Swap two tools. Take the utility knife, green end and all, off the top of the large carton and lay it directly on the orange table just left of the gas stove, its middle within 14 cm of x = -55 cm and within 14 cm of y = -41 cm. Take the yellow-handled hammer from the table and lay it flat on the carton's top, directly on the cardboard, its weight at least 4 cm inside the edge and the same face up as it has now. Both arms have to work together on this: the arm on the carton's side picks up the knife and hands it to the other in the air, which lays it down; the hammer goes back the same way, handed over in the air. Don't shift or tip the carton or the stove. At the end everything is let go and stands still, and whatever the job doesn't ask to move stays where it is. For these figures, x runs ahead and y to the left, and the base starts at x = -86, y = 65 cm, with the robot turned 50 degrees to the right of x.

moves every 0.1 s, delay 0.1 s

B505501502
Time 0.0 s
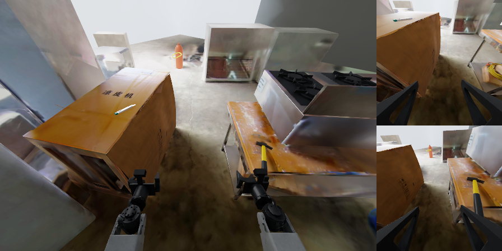C544 R576653327499535594600500501089e572644168 L455657324499539592600499502089e462643166 E500544

L501498500 B510502500
L501497500 B514504500
B518505500
B519505500
B519505500
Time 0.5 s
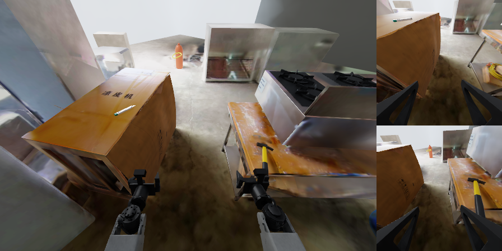C545 R575657325500535594600500500089e569647166 L453660323500539592600499501089e459646165 E500544

B519505500
B519506500
B519506500
B519506500
B519506500
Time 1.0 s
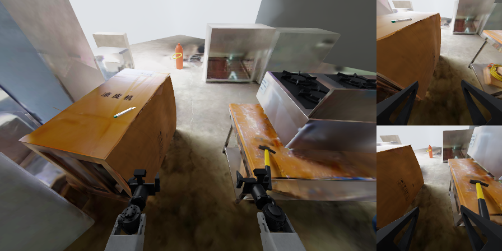C544 R575656330499535594600500501089e570646170 L453659327500539592600499501089e460645169 E500544

B519506500
B518505500
B518505500
B518505500
B519506500
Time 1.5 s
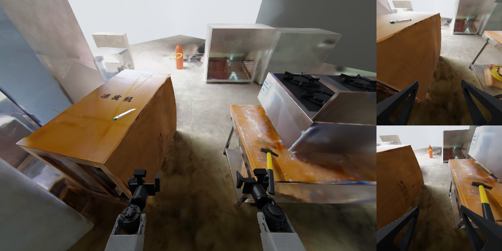C544 R576654326499535594600500501089e571645167 L454658323499539592600499502089e461644165 E500544

B519506500
B519506500
B519506500
B519505500
B519505500
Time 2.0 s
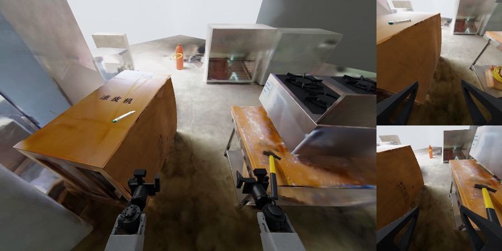C545 R575656326499535594600500501089e570646166 L453660322499539592600499502089e461646164 E500544

B519505500
B519506500
B519506500
B519506500
B519506500
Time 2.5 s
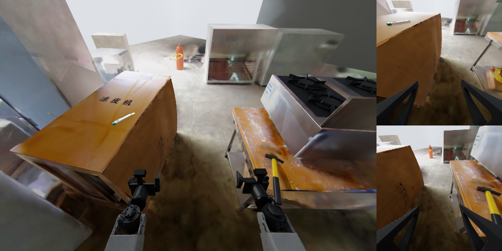C544 R573655327499535594600500501089e568646168 L451659325499539592600499501089e458645166 E500544

B519506500
B519505500
B519505500
B519505500
B519506500
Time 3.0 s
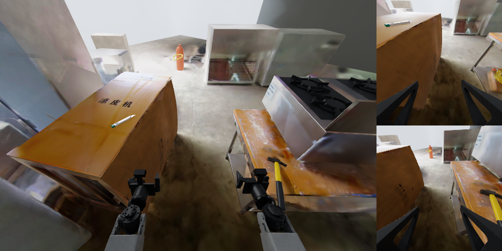C544 R580658329498535594600500502089e576648169 L458662325499539592600499502089e466648167 E500544

B519506500
B518506500
B518506500
B518505500
B519505500
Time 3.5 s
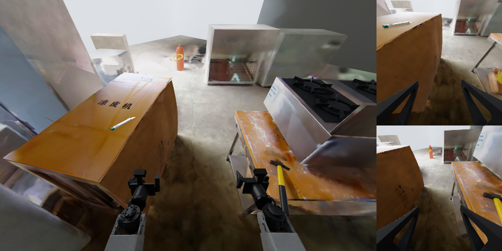C545 R576657328498535594600500502089e572647168 L454660324499539592600499502089e462646166 E500544

B519505500
B519506500
B519506500
B519506500
B519506500
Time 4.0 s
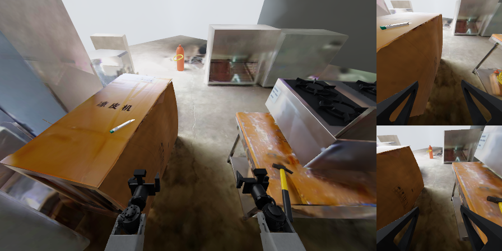C544 R574651329499535594600500502089e570642169 L453655325499539592600499502089e461641167 E500544

B519505500
B519505500
B519505500
B519506500
B519506500
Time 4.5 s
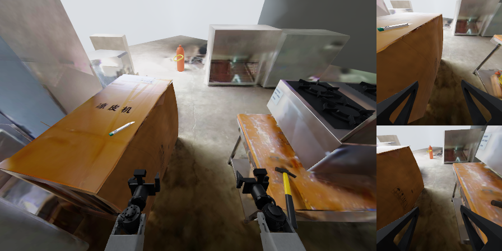C544 R571656326499535594600500501089e566646167 L450660324499539592600499501089e456646165 E500544

B519506500
B519506500
B519506500
B519506500
B519505500
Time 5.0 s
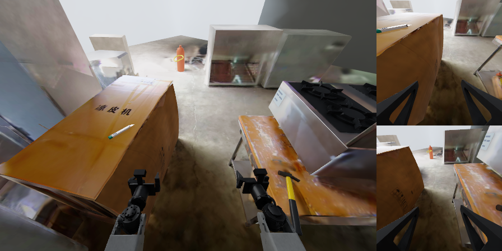C544 R575654328499535594600500501089e570645168 L454658326499539592600499501089e460644167 E500544

B519505500
B514504500
B509503500
B505502500
hold
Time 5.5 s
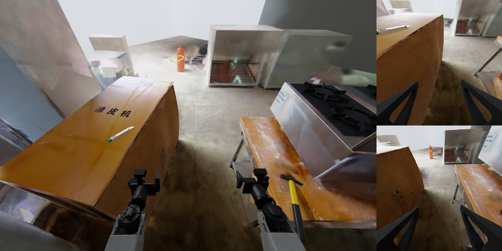C544 R576656326499535594600500501089e570647167 L454660324499539592600499501089e460646166 E500544

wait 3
L496495503499502500500
L491489507498504500500
L480478513496508501493
L473468520496510502493
L464462526495513503490
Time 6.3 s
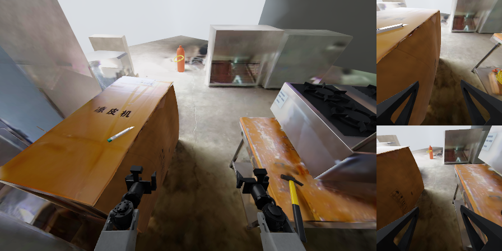C544 R576656326499535594600500501089e570647167 L450657326507545589600498493084e453647170 E500544

L461461529494514503494
L462468528494513503490e423493547
L462471527495512503494e425487544
L463477526494512503500e426481541
L471484519495509502500e443482530
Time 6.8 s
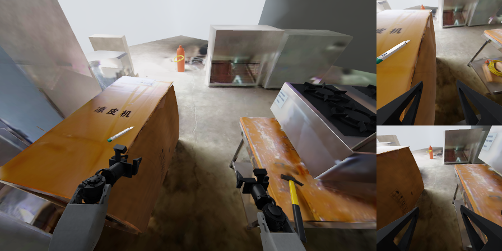C544 R576656326499535594600500501089e570647167 L436642337522551583597499475070e425647188 E500544

L468485521496508503495e444478529
L467485523497508503495
L466487523496508503500
L474490516497505503500
L475492516498504503495e460472517
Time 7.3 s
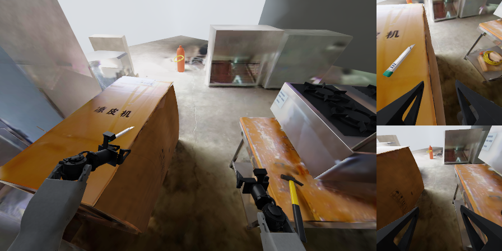C544 R576656326499535594600500501089e570647167 L424637345532557575592499462065e403638200 E500544

L474496518497506502495e458467519
L469497521496508502500e453460524
L466495519497505504500e463466520
L466491521499505503495e468467521
L468496521498505503495
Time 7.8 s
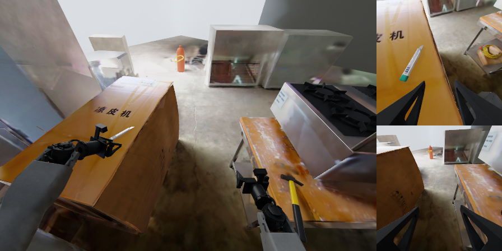C544 R576656326499535594600500501089e570647167 L410635353537563569588500453059e385623209 E500544

L469499521497506502500
L474497516498503502500
L473496517499503502500e482474519
L470497520499505502500e482472523
L467500521497505503500
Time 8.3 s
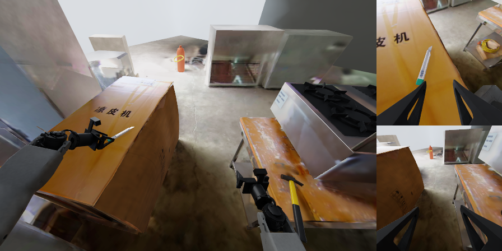C544 R576656326499535594600500501089e570647167 L400637361543566562583499444055e376612219 E500544

L468493519499502504500
L476491517501502502492
L481495514500503501492
L485499511499503501500
L484500510
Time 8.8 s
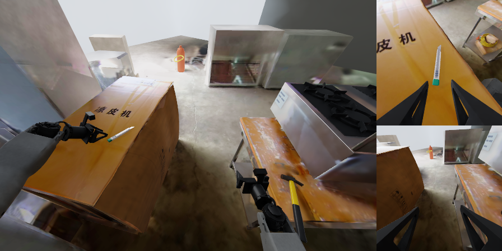C544 R576656326499535594600500501089e570647167 L390635368545568558579500439047e372604229 E500544

L488497509500501501500
L490497507
L491497506500501501500
L491498505
L491500505499501501500
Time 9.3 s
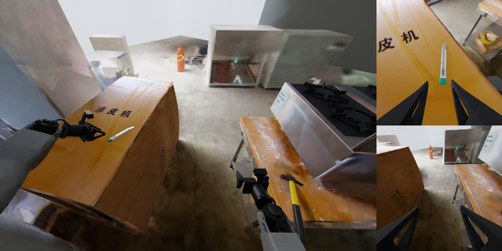C544 R576656326499535594600500501089e570647167 L385636371545570556578500437047e372603233 E500544

L492500505
L494498505
L497498503
hold
hold
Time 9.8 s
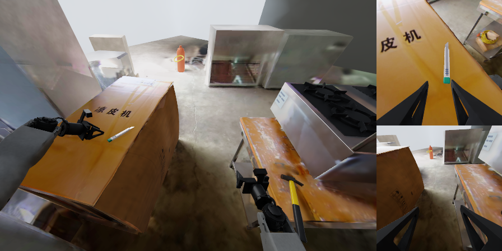C544 R576656326499535594600500501089e570647167 L382636373545570555577500437047e372602236 E500544

hold
L504504499500502500500
L510507498500503500500
L518516500500504500500
L522521503500504500500
L522521503
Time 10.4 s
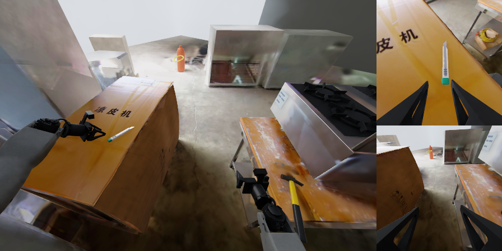C544 R576656326499535594600500501089e570647167 L385640373546571553575501434047e373603236 E500544

L517517506
L509514508
L505509509
L504507507
L504506506
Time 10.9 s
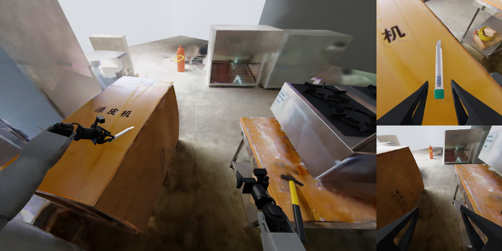C544 R576656326499535594600500501089e570647167 L392648375548571551573499432047e377607239 E500544

L504507505
L504508504
L504507504
L504507504
L503504503
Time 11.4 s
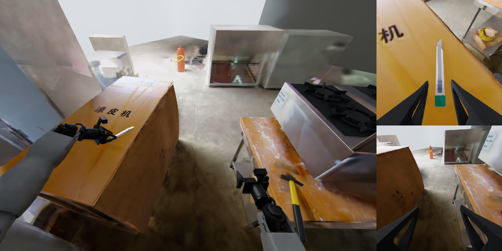C544 R576656326499535594600500501089e570647167 L393650377548571552573500432047e379609241 E500544

L502502502
hold
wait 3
L501502502500500500492
L502503503500500500492
L502503502500500500485
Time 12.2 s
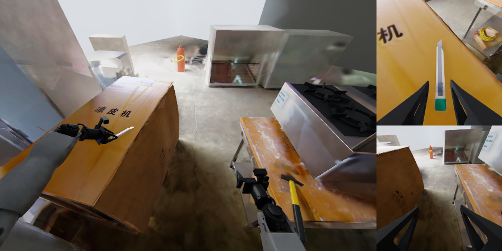C544 R576656326499535594600500501089e570647167 L394651378548571552574500432042e380610242 E500544

L502501501500500500485
L500501500500500500485
L500500500500500500485
L500500500500500500487
L500500500500500500488
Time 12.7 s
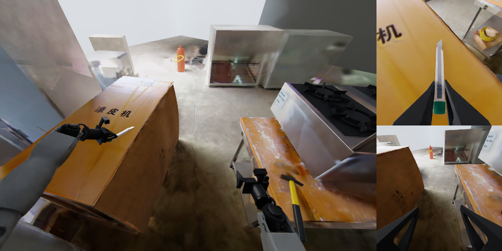C544 R576656326499535594600500501089e570647167 L395652379548571552573500432020e380610242 E500544

L500500500500500500492
L500500500500500500492
L500500500500500500492
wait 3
R499499500500499500500 L500498500
R498499501499498499500 L500495500
R495496502498494498500 L503482499
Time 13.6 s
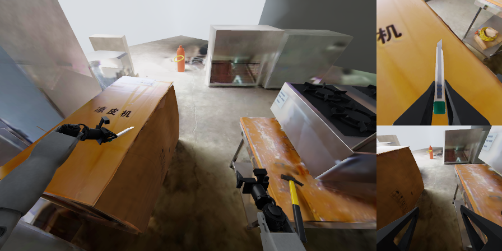C544 R576656326499535594600500501089e571647167 L395652379548571552573500432020e380610242 E500544

R491493504498491497500 L506471498501502501490
R490490506499489495495 L515467496502504502490
R490489506498488495495 L522468494503506503490
R490489505498488495500 L528473492503506503490
R491489506498488495500 L532484491504507503490
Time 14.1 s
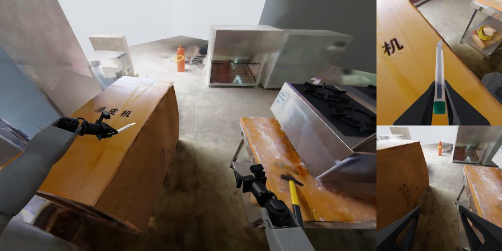C544 R571654327487539591599496516084e580647170 L399642378548571551571503430020e378607241 E500544

R489490506498488495500 L535494489503507503490
R490490506499489494500 L537499489503507502490
R494491504500493496500 L526498492502505501490
R493493504499492496495 L526499492503506502490
R491493504499490496495 L531499492504507503490
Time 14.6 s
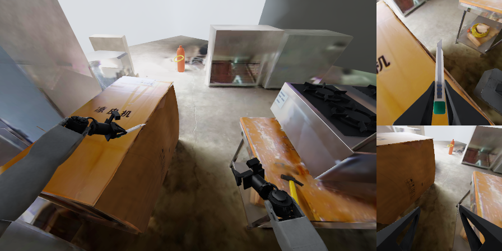C544 R566649330474543586593488534083e596647178 L416637373551571549562509422020e377607239 E500544

R489490505499488494500 L538498490504508503490
R496492505500492495500 L529499492502506501490
R495492505500492495500 L528498492503506501490
R490492504500490496500 L532498491504506502490
R488492504499489495500 L537498490505507502490
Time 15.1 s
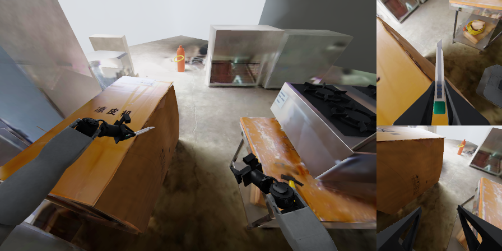C544 R563646332465546581586483547079e606646184 L429637370553570547554515417020e378609238 E500544

R496492506500493495500 L530498492503506501490
R496492506501493495494e525492520 L529499493503506501490
R492493504500490495494 L531498492504507502490
R489492504500488495500 L537497490505508501490
R497492507501493496500 L529495493504506500490e507509502
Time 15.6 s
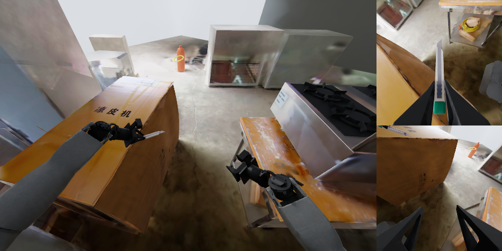C544 R555642332453550572574477564072e618643194 L445638364555570545543523413020e379611238 E500544

R497492507501493495500 L528496494504505501490
R491494504500490495500 L533498492504506501490
R489493504501488494500 L539496489504508501490
R498491508502493495500 L529496492503506500490
R497491507502493496494 L527495494504506500490
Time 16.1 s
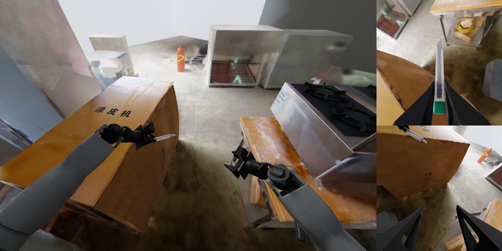C544 R551638335446553565561471574072e627638205 L460638360559568543533528410020e383615239 E500544

R492492505501491496494 L530495494505507501490
R489493505501489495500 L537494492506508501490
R496491507502493496500 L530495493504506500490
R497490509503493496500 L530495493504505500490
R492492506503490495500 L532496492505506500490
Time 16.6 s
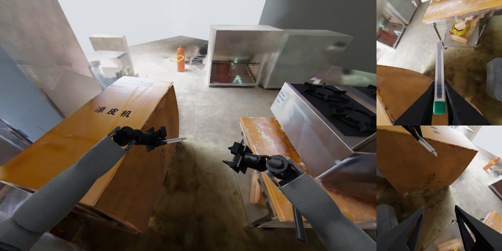C544 R547635336441556558549467581066e633635214 L473637357562567541523534409020e386618241 E500544

R490492505503488494500 L538494491505508500490
R497491507503493496500 L529494494504506499490
R497490508503494496494 L528495493504505500490
R492492506503491496494 L531495492505506500490
R488491505503488496500 L537495491505508500490
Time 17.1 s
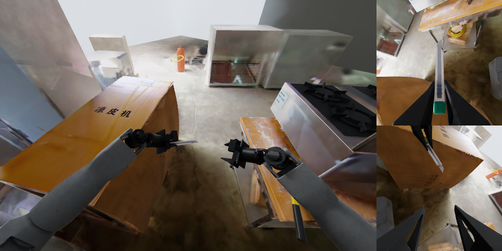C544 R543631338436558551532460586062e637630224 L488637353565565539514541410020e391621245 E500544

R495491508503493497500 L530494493504506499490
R496491509503494496500 L529494493504506499490
R492492506503491496500 L532495492505507500490
R488491506504488496500 L537494492506507500490e519512510
R494491508504493497500 L530493493504505498490e516511507
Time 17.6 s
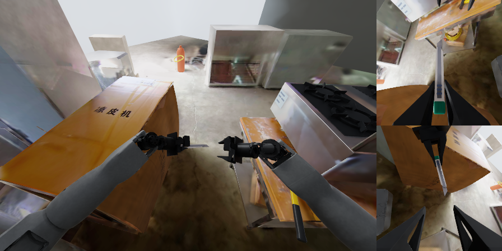C544 R537628339432560541514455588060e638627234 L502637349568563537503547412020e395624248 E500544

R487498512504493497494 L516495495501503498490
R477505513504491497494 L503499498
R476506512502492498500 L498498501
R481502512502496500500 L498497501
R486506510 L499498501
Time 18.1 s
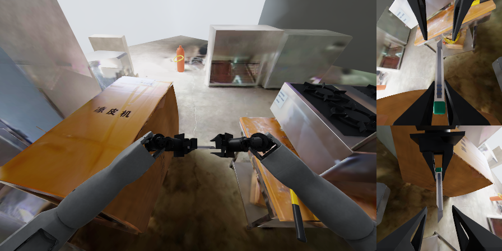C544 R529629344429561536500450587054e634627244 L509636347570562535500549413020e400626250 E500544

R489510508 L499498501
R490510505 L499498501
R491507505
R494504505
R494504505
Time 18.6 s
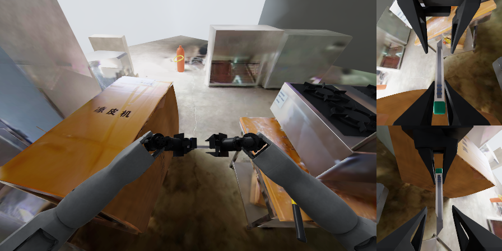C544 R524633346429561535499450586054e630629247 L509636348570562535500549413020e399626250 E500544

R494504505
R494505504
R495504503
R497502502
R499501502
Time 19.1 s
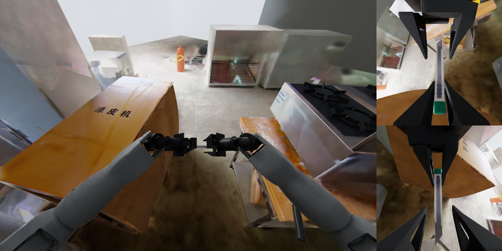C544 R522635348429561535500450586054e628630248 L509636348570562535500549413020e399626250 E500544

hold
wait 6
R500503500500500500492
R500506500500500500492
R500505500500500500485
R500503499500500500485
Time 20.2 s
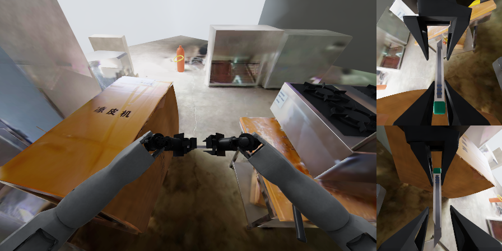C544 R522635349429561536500449586043e627630248 L509636348570562535500549413020e399626250 E500544

R500501499499500500485
R500501499499500500485
R500501499500500500485
R500501500500500500487
R500500500500501500488
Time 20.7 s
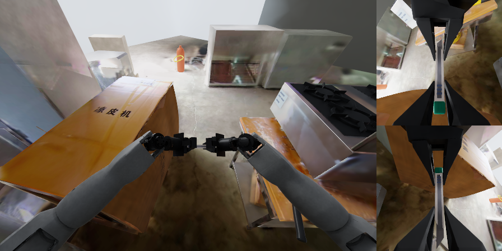C544 R522636349429561536499449586020e627630248 L509635348570561536501550413020e399626250 E500544

R500501500500500500492
R500501500500500500492
R500500500500500500492
hold
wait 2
L500500500500500500529
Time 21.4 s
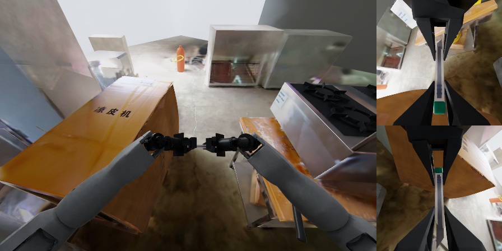C544 R522636349429561536499449586020e627630248 L509635348570561536501550413020e399626250 E500544

L500500500500500500529
L500500500500500500521
hold
hold
hold
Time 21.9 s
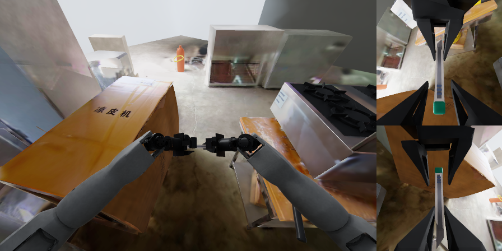C544 R522636349429561536500449586020e627630248 L509635348571561536501550413046e399626250 E500544

hold
L497497498
L493494496
R503500500 L488489494500499501506
R506501500 L484486494500498502506
R519504501499501500490 L485487492500499502506
R531505503499503500490 L485488492
R540508507498506499490 L488492493500499501500
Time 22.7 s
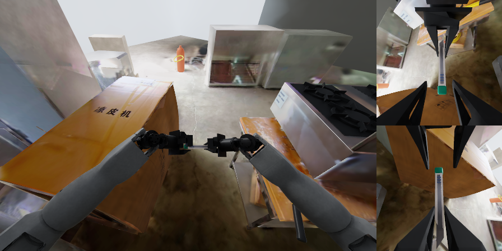C544 R525636349429561536500449586020e629630246 L504628345570562537500551414053e394623249 E500544

R540510508497508499490 L490495495
R537510509497509500490 L492495495
R522507505498506500490 L495497496
R522508507497507500490 L494497497500499501505
R527509511496510501490 L494497497500499502505
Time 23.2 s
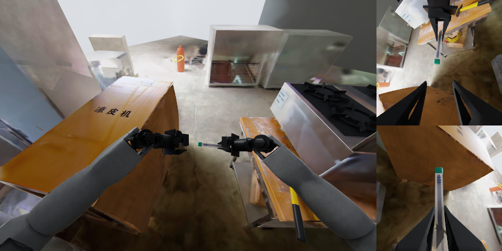C544 R542640353435563542510453588020e635627240 L500625343569562537501551414054e391620247 E500544

R532508515496512501490 L493495496
R534511515496513501490 L493494498
R533511513496513501490 L493495498
R532511512496513501490 L495497497
R533511513495512502490 L495497497
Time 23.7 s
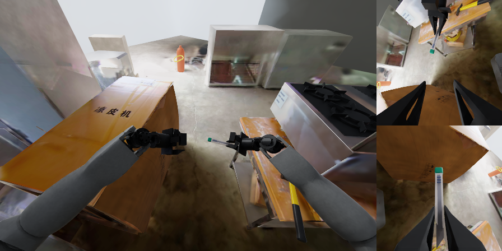C544 R557644359443565550530459586020e636628237 L497622342568563538501551414057e389618246 E500544

R533510514495513502490 L495497497
R533510514496513502490 L496498498
R531510513497512502490 L497499498
R530511513496512503490 L497499498
R530511513496512503490 L497499498
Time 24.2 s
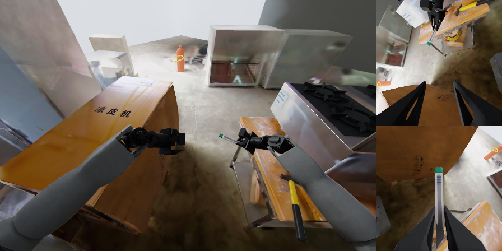C544 R574649366452567557549466580020e636629234 L496621341568563538501551414057e387617245 E500544

R531509514497513503490 L497499499
R532509514497513503490 L498500499
R531510514496512503490
R530511513496512504490
R531510514497513504490
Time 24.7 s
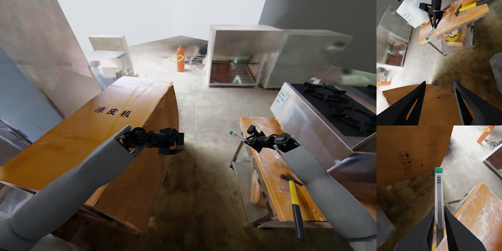C544 R590654373462569562567474570020e634631234 L495620341568563538501551414057e387617245 E500544

R530508514498513503490
R530510514497512504490
R530509515497512505490
R531507516498513504490
R531506516499513504490
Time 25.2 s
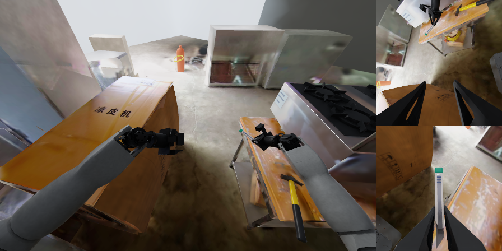C544 R606659380472570566582482554020e629633236 L495620341568563538501551414057e386617244 E500544

R529508515498512504490
R529508515498512504490
R530507515499512505490
R531506516499513505490
R530507516499512504490
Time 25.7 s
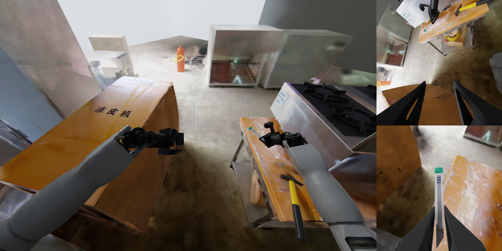C544 R623663386483571568593489535020e624635241 L495620341568563538501551414057e386617244 E500544

R527509516499512505490
R528511516500512505490
R530513516500512505490
R521521512500509504490
R512525509500506503490
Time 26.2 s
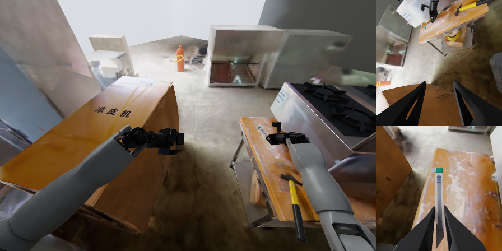C544 R638670393492571570599496515020e618636249 L495620341568563538501551414057e386617244 E500544

R506526506500503502490
R503520504500502501490
R502514503
R500512503
R500510503
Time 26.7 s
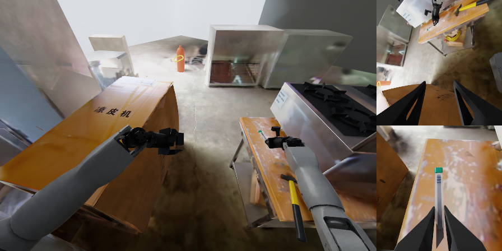C544 R642681394494572569600499510020e615636252 L495620341568563538501551414057e386617244 E500544

R500508503
R499507502
R499506502
R499505502
R500505502
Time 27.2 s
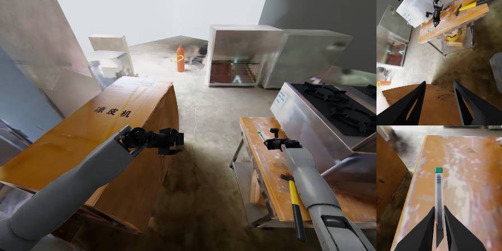C544 R642685395494571570600499510020e614636253 L495620341568563538501551414057e386617244 E500544

R500504502
R499501502
R499499503
R500498502
R500497503
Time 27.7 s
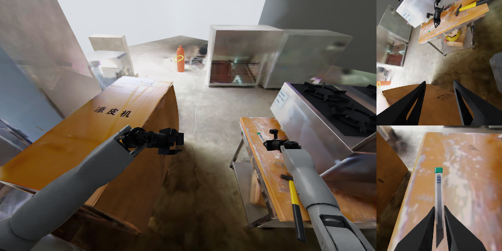C544 R642687395494571570600499509020e613636253 L495620341568563538501551414057e386617244 E500544

R500498502
R500497502
R500498501
hold
R500500501500500500535
R500500501500500500535
R500500500500500500527
R500501499500500500507
R500502499
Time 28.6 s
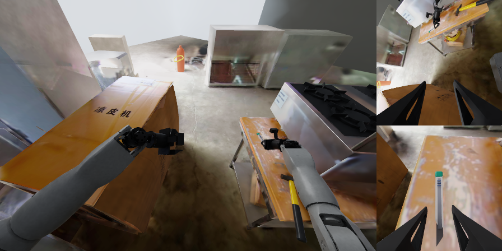C544 R642686396494571571600499510053e613636254 L495620341568563538501551414057e386617244 E500544

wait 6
R500494497
R500488494
R501476484
R503465477500501500500
R505468469500502500500
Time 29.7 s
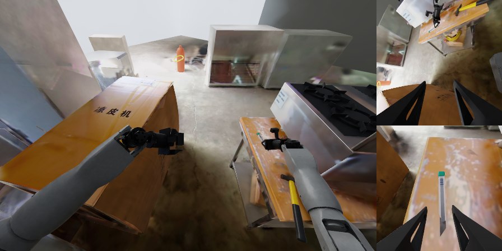C544 R640681392494571570600499510054e614638249 L495620341568563538501551414057e386617244 E500544

R503478466500503500500
R498487464500503500500
R496495474
R493500473499502501500
R495500468499504501500
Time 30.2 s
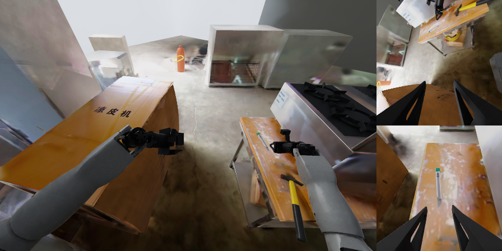C544 R643670379498570571600498505054e617641235 L495620341568563538501551414057e386617244 E500544

R496499462500505500500e496510461
R495505471499503500500e499506470
R495505470499502501500
R497500468500504501500
R496498462500505500500
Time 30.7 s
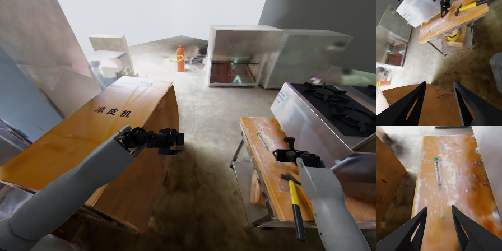C544 R642670363503570571600498497054e614645220 L495620341568563538501551414057e386617244 E500544

R493505471499503501500
R492506471499503501500e495503471
R496501468500504501500e495502468
R497499461500504500500
R500503471499503500500
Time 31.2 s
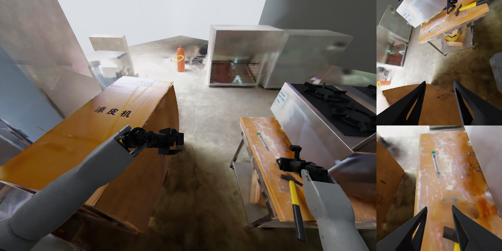C544 R641670348509570571599499489054e609648205 L495620341568563538501551414057e386617244 E500544

R494505472499503501500
R493502468500504501500
R495499461500505501500e490498462
R496504470499503501500e499495470
R496504471499502500500
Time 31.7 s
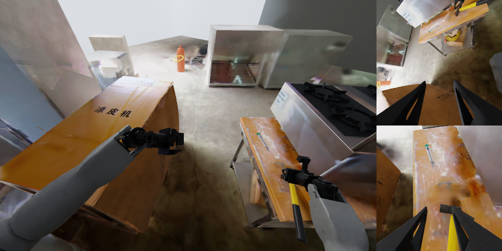C544 R641670334514570570598499481054e603649192 L495620341568563538501551414057e386617244 E500544

R499498469500504499500
R497498463501505500500
R495505471499504501500e495493471
R495504472499503501500e499491471
R497499469500503500500
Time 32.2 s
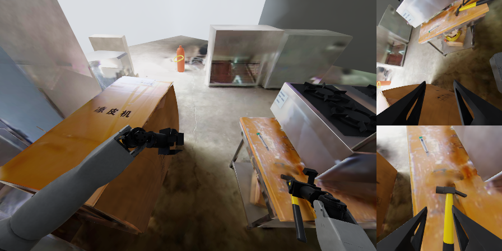C544 R639672317518571568597500474054e597646177 L495620341568563538501551414057e386617244 E500544

R500496465501505499500
R496504471499504501500
R493505476499502502500e500488475
R497500480500502501500e507487476
R500496482500501499500
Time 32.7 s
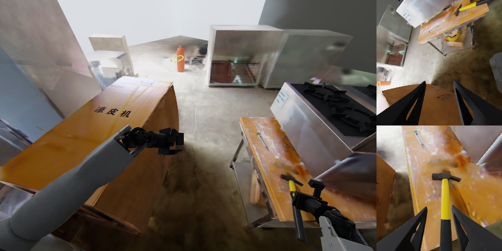C544 R638673304522571567595501468054e593643165 L495620341568563538501551414057e386617244 E500544

R501499483500502499500
R498500487
R497500490e508490487
R498500492500501500500e513489488
R500499492
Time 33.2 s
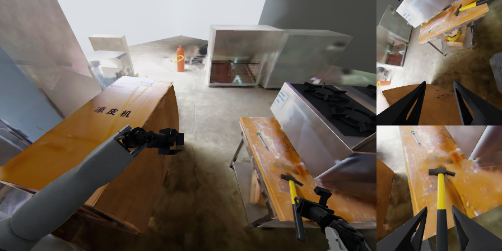C544 R638672298524570567594500465054e594639157 L495620341568563538501551414057e386617244 E500544

R499498493
R498499493500501501500
R498500495e508493493
R498500498e510494495
R500498500
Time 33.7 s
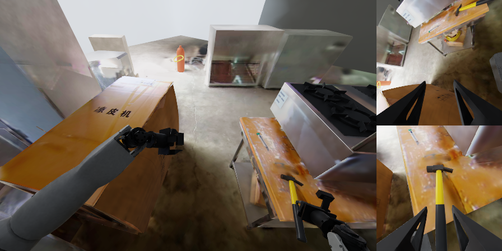C544 R638673294526571565593500463054e596636153 L495620341568563538501551414057e386617244 E500544

R500497501
R499498502
R499499501
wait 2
R500502501
R501504502
R503515506500498499500
R504523510e520496506
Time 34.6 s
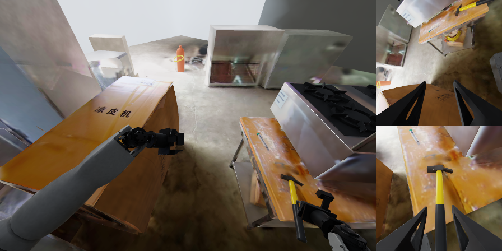C544 R638673295525570566593500464054e599634153 L495620341568563538501551414057e386617244 E500544

R505521507e520496505
R507514506
R506513506
R503513506
R502513504
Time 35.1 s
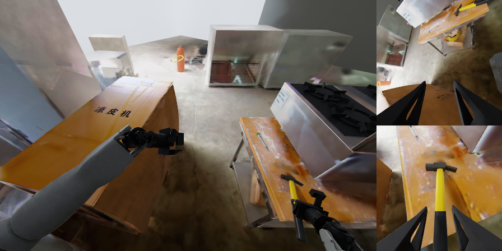C544 R639681298524570567594499466054e605634156 L495620341568563538501551414057e386617244 E500544

R503510503e508499503
R503508503e510498502
R503508503
R504508502
R503508502
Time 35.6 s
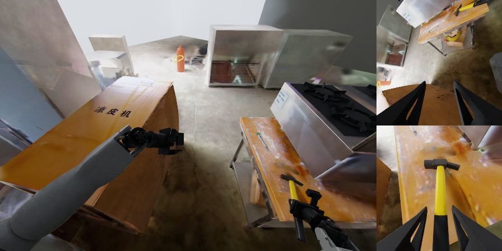C544 R640685300524570567594499466054e607634157 L495620341568563538501551414057e386617244 E500544

R501506502
R501503501
hold
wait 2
R502504499500499500488
R503506498500499500488
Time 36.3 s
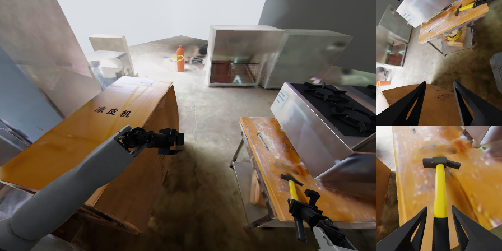C544 R640687301524570567594500466051e607635158 L495620341568563538501551414057e386617244 E500544

R503506498500500499493
R501503498500500499460
R499502498499500500460
R500502498499500500473
R500501499500500500473
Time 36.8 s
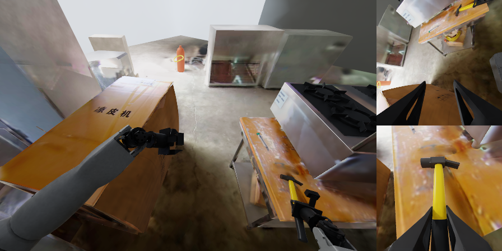C544 R641688301525570567594499467028e608634158 L495620341568563538501551414057e386617244 E500544

R500501499499500501473
R500501498
R500502499
R500502499
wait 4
R500492499
R500484499
R495473500500498499490
R492461506502497498490
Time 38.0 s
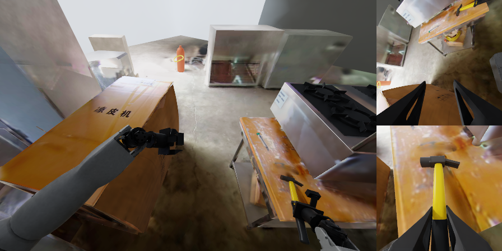C544 R641687299523573564594499467028e608634158 L495620341568563538501551414057e386617244 E500544

R493458511504497498490
R489456518506494496490e522490501
R483458520505490495490e531485503
R476459520504487495490
R472464521505486495490
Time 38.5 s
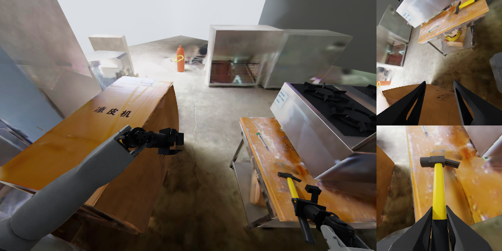C544 R634675300518574564597496477028e616629157 L495620341568563538501551414057e386617244 E500544

R468469523505485495490
R472476520504487496490e536483513
R474475521505487496490e539481517
R474472523506485494490
R475474522506487495490
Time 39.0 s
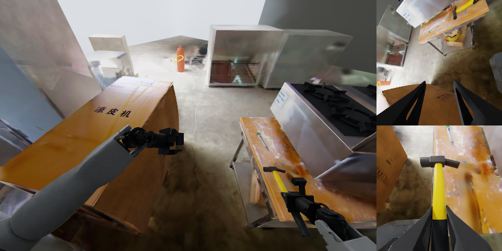C544 R619669306507574567600491500028e630623162 L495620341568563538501551414057e386617244 E500544

R471475522506487497490
R469474524506486496490e534483528
R472475522506487496490e535480529
R470472524507485496490e536479533
R469470526508484495490
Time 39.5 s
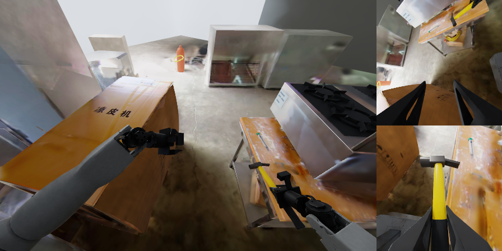C544 R605665311495574567596486522028e643616172 L495620341568563538501551414057e386617244 E500544

R472473523508487497490
R471472523508487498490
R468472525508486497490e524483540
R470474523507487498490e524481539
R471470525508486497490
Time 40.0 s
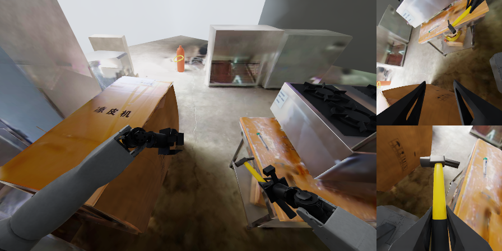C544 R591661316484574566588481544028e653610187 L495620341568563538501551414057e386617244 E500544

R470468528510485497490
R471471524509487499490
R470471524509487499490
R469472526509486498490e506494538
R470473524508486499490e506494537
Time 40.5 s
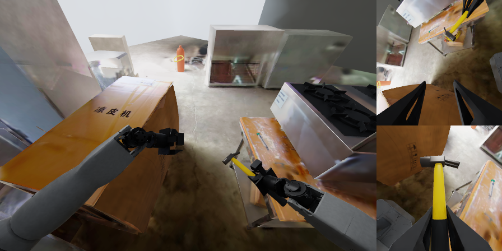C544 R578656322472572564575475561028e659606202 L495620341568563538501551414057e386617244 E500544

R468470526509485498490e503496538
R464467529510483498490e499501540
R465468527510485499490e497503536
R460468527510483499490e494505538
R458467528510482499490e492507541
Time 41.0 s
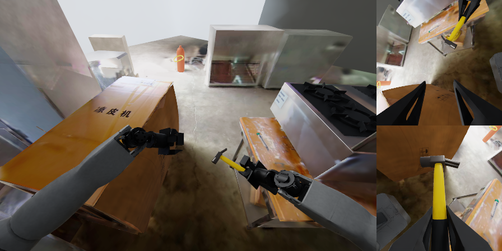C544 R566652327463572559560470574028e659606215 L495620341568563538501551414057e386617244 E500544

R460468527510483500490e491507537
R457467527510482501490e489508539
R455466528511481501490e486508541
R460468525510483501490e487507537
R459468525510483501490e485507537
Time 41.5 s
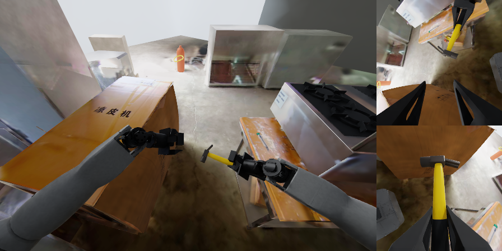C544 R554648333453570553543466583028e656608227 L495620341568563538501551414057e386617244 E500544

R459468525510483502490
R465470522510486503490
R466470521509487503490 L502502501500499501500
R464472519509485502490 L504504503
R467474518508486502490 L505503503
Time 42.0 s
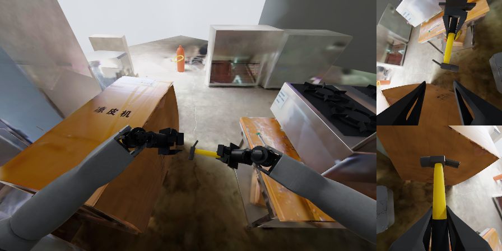C544 R537642340440567544519459589028e649612243 L495621341567564538501550414057e387617245 E500544

R464470519509486503490 L513510507
R465472519509486503490 L518516511
R467474517508487503490 L519517511
R478477511506492503490 L517513510
R489481507505496503490 L514511510
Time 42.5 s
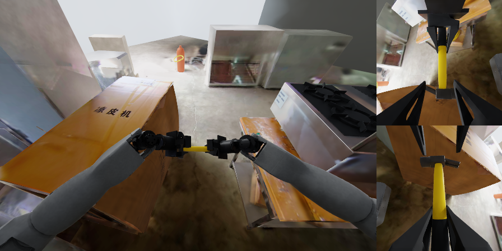C544 R524637346432565535501453588028e642613255 L502627343567564537500550413057e392621247 E500544

R494485504504498503490 L512509510
R496487503504499502490 L510508508
R496487503504499502490 L509506506
R496487503504499502490 L507505505
R495488502503498502490 L505505505
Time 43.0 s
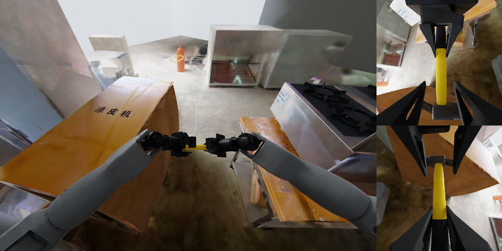C544 R523636347432564535500452588028e641613256 L506632346567564537501550413057e397624250 E500544

R497491502 L505505505
R498495501 L506505505
R498498499 L506504505
L504502503
L502501503
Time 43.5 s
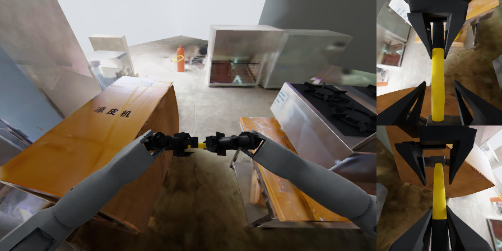C544 R522633348430562536499450586028e641613257 L508634347567564537501550413057e399625251 E500544

L500500502
L500500502
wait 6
L500500500500500501460
L500501500500500501460
L500500500500500500460
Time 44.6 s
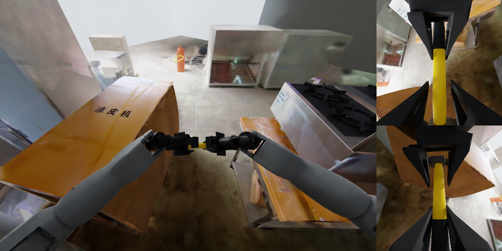C544 R522633348430562535499450586028e641613257 L509634348567564538501551414036e399625251 E500544

L500500500500500500473
L500501500499500500472
L500500500499500500472
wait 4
R500500500500500500529
R500500500500500500529
R500500500500500500526
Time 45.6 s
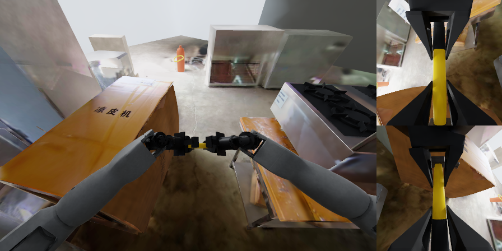C544 R522633348430562536499450586030e641613257 L509634348567564538500550414028e399625252 E500544

R503506500499501499507 L501496502
R504509499 L503490501503501499490
R503507499 L502491501
R502505498 L501494502
R506499497 L500497501
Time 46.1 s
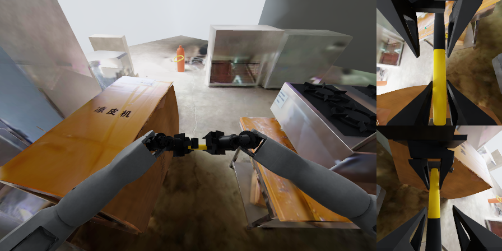C544 R521631348429560536500448585056e640613257 L508636348565566537500549413028e399625252 E500544

R510494495 L500500500
R515490493 L497500500
R518487492 L494501500
R518488492 L481501500
R517490492 L470501499
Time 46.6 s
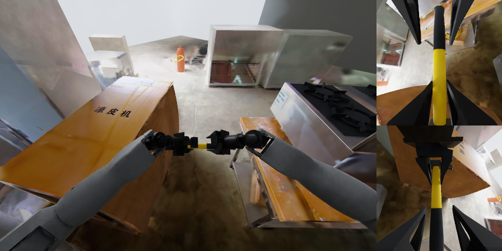C544 R526627346429560537500448586056e645610254 L507635348566565537500550413028e398624251 E500544

R513492493 L461503501498497500490
R510493494 L458504503497494501490
R508494494 L460505503497494501490
R505497496 L476505501498497500490
R505497497 L476504503497494500490
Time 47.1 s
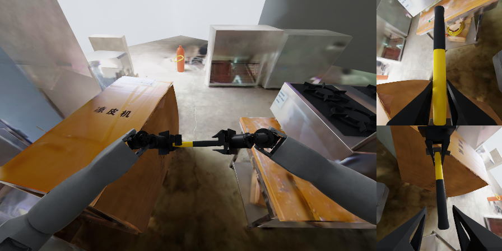C544 R531623343430561537500449586056e649606251 L491635350564566540505548413028e389620245 E500544

R505496496 L471503507496490499490
R506495495 L464502510495488500490
R507495496 L461503512495487500490
R507496496 L462504513494486499490
R505496496 L468505510495488499490
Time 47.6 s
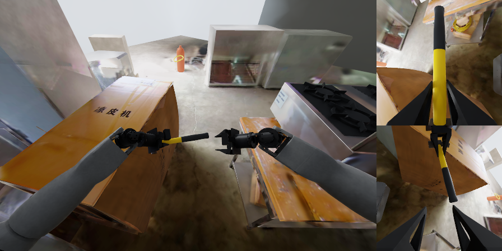C544 R534621342430561537501449586056e652604249 L475634355557568547522542412028e385617240 E500544

R505496496 L470506509495488499490
R505497496 L467505509494487499490
R504497497 L469503510495488499490
R503498498 L468502511496488498490e501504495
R502498498 L466502511495487498490
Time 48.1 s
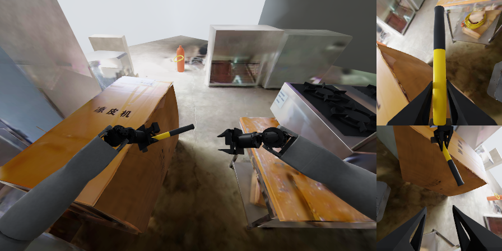C544 R536619341430561537501449586056e654602248 L460634360548570553542535416028e384617237 E500544

R501498497 L469505510495488498490
R501499498 L472505509495488497490
R501499498 L470504510495487496490
R502499498 L471503510496488497490
R501499498 L469503511496488497490
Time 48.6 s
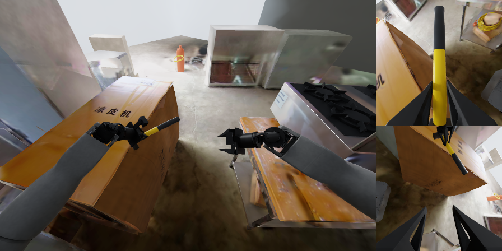C544 R537618341430561537501449586056e654602248 L444634366538572558561527426028e384618236 E500544

R501500499 L469503510495488496490
L471503510496489497490
L469502511497488497490
L469502511497487495490
L472502510497489496490e500500503
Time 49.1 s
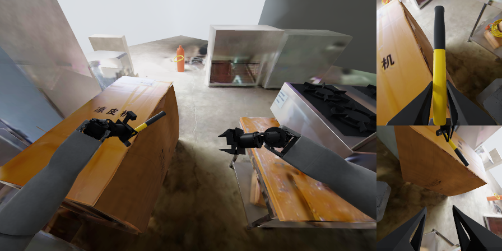C544 R537618340430561537500449586056e654601247 L428634371529574561577520440028e386620236 E500544

L471503510497489496490e499498504
L469501510496488495490
L468498512498488497490
L464495511498489498490
L461493513499488497490
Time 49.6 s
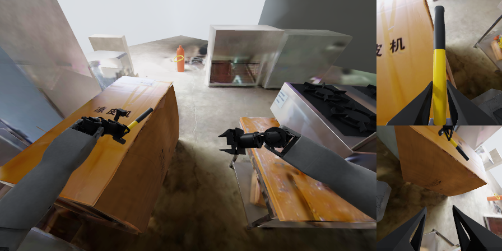C544 R537618340430561537500449586056e655601247 L417636376523575563589510455028e384617238 E500544

L465495512499489497490
L466498512499489496490e489482505
L467501512499488495490e492486506
L468500512499489496490
L473510510500491498490
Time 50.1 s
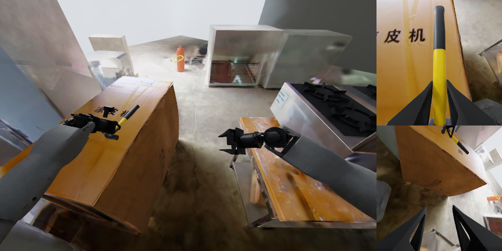C544 R537618340430561536500449586056e655601247 L400637382513576564597502477028e378609240 E500544

L483520508501494497490e499498502
L491527505500496497490e497495500
L495522501
L492511502
L493503505
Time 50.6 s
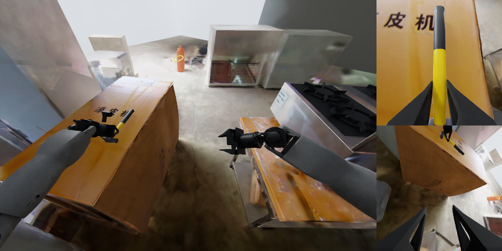C544 R537618340430561536500449586056e655601247 L394648383509577563599499486028e379609241 E500544

L497505503e492488500
L499509501e491486500
L495504501
L492500502
L494504502
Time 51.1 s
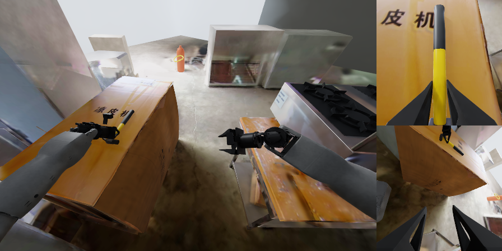C544 R537618340430561536500449586056e655601247 L394651384510576564599499486028e377606241 E500544

L497506501e494491501
L498506501e493489501
L496501500
L496503498
L497504498
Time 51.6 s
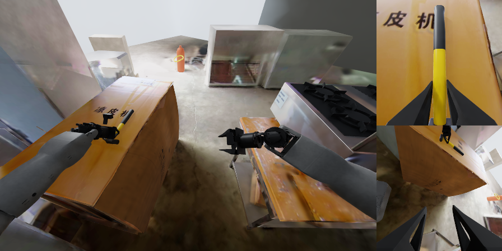C544 R537618340430561536500449586056e655601247 L393652385509575566599500487028e376604242 E500544

L497504498
L497504498
L497504498
L498503498
L499503498
L499503499
L499502499
L500502499
L501501499
hold
L500501499500500500534
L500501499500500500534
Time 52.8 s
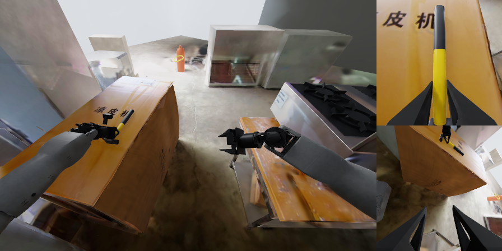C544 R537618340430561536500449586056e655601247 L393652385509575566599500486029e375604242 E500544

L500502499500500500531
L501503499499500500510
L501502499
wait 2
L501500500
L501497500
L500485500
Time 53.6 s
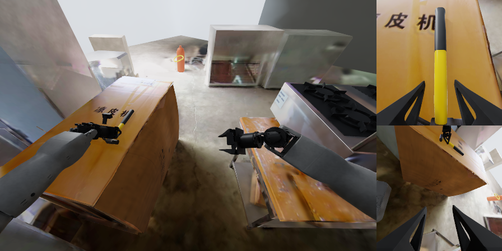C544 R537618340430561536500449586056e655601247 L392651385509574566599500486061e375603241 E500544

L499474500
L499460501e487477501
L497452502e485472502
L495459502
L495471503
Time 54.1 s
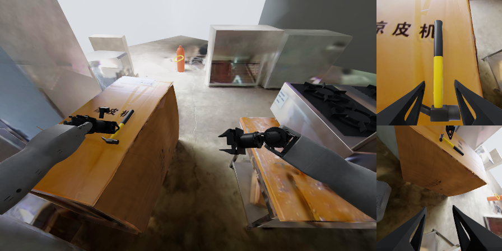C544 R537618340430561536500449586056e655601247 L392638385510575566599499486061e372597242 E500544

L499488501
L503500499e497494500
L502504498e497495500
hold
L497494502
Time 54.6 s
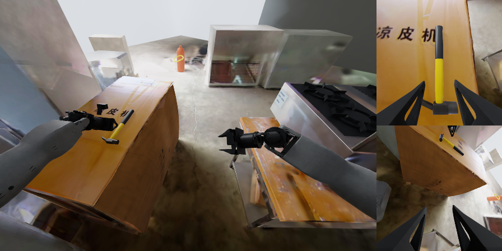C544 R537618340430561536500449586056e655601247 L393635385510576565599500486061e370594242 E500544

L497495502
hold
hold
hold
hold
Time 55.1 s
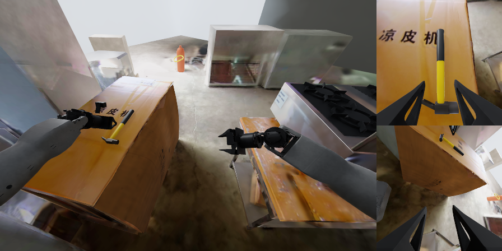C544 R537618340430561536500449586056e655601247 L392633385509575566599500486061e370593242 E500544

hold
hold
hold
hold
hold
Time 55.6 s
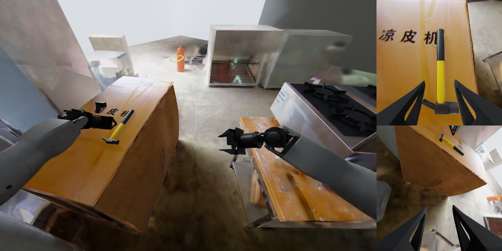C544 R537618340430561536500449586056e655601247 L392633385509575566599500486061e370593242 E500544

hold
hold
hold
hold
hold
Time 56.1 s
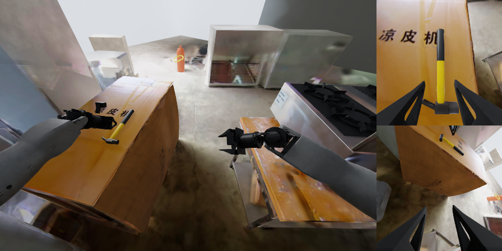C544 R537618340430561536500449586056e655601247 L392633385509575566599500486061e370593242 E500544

done
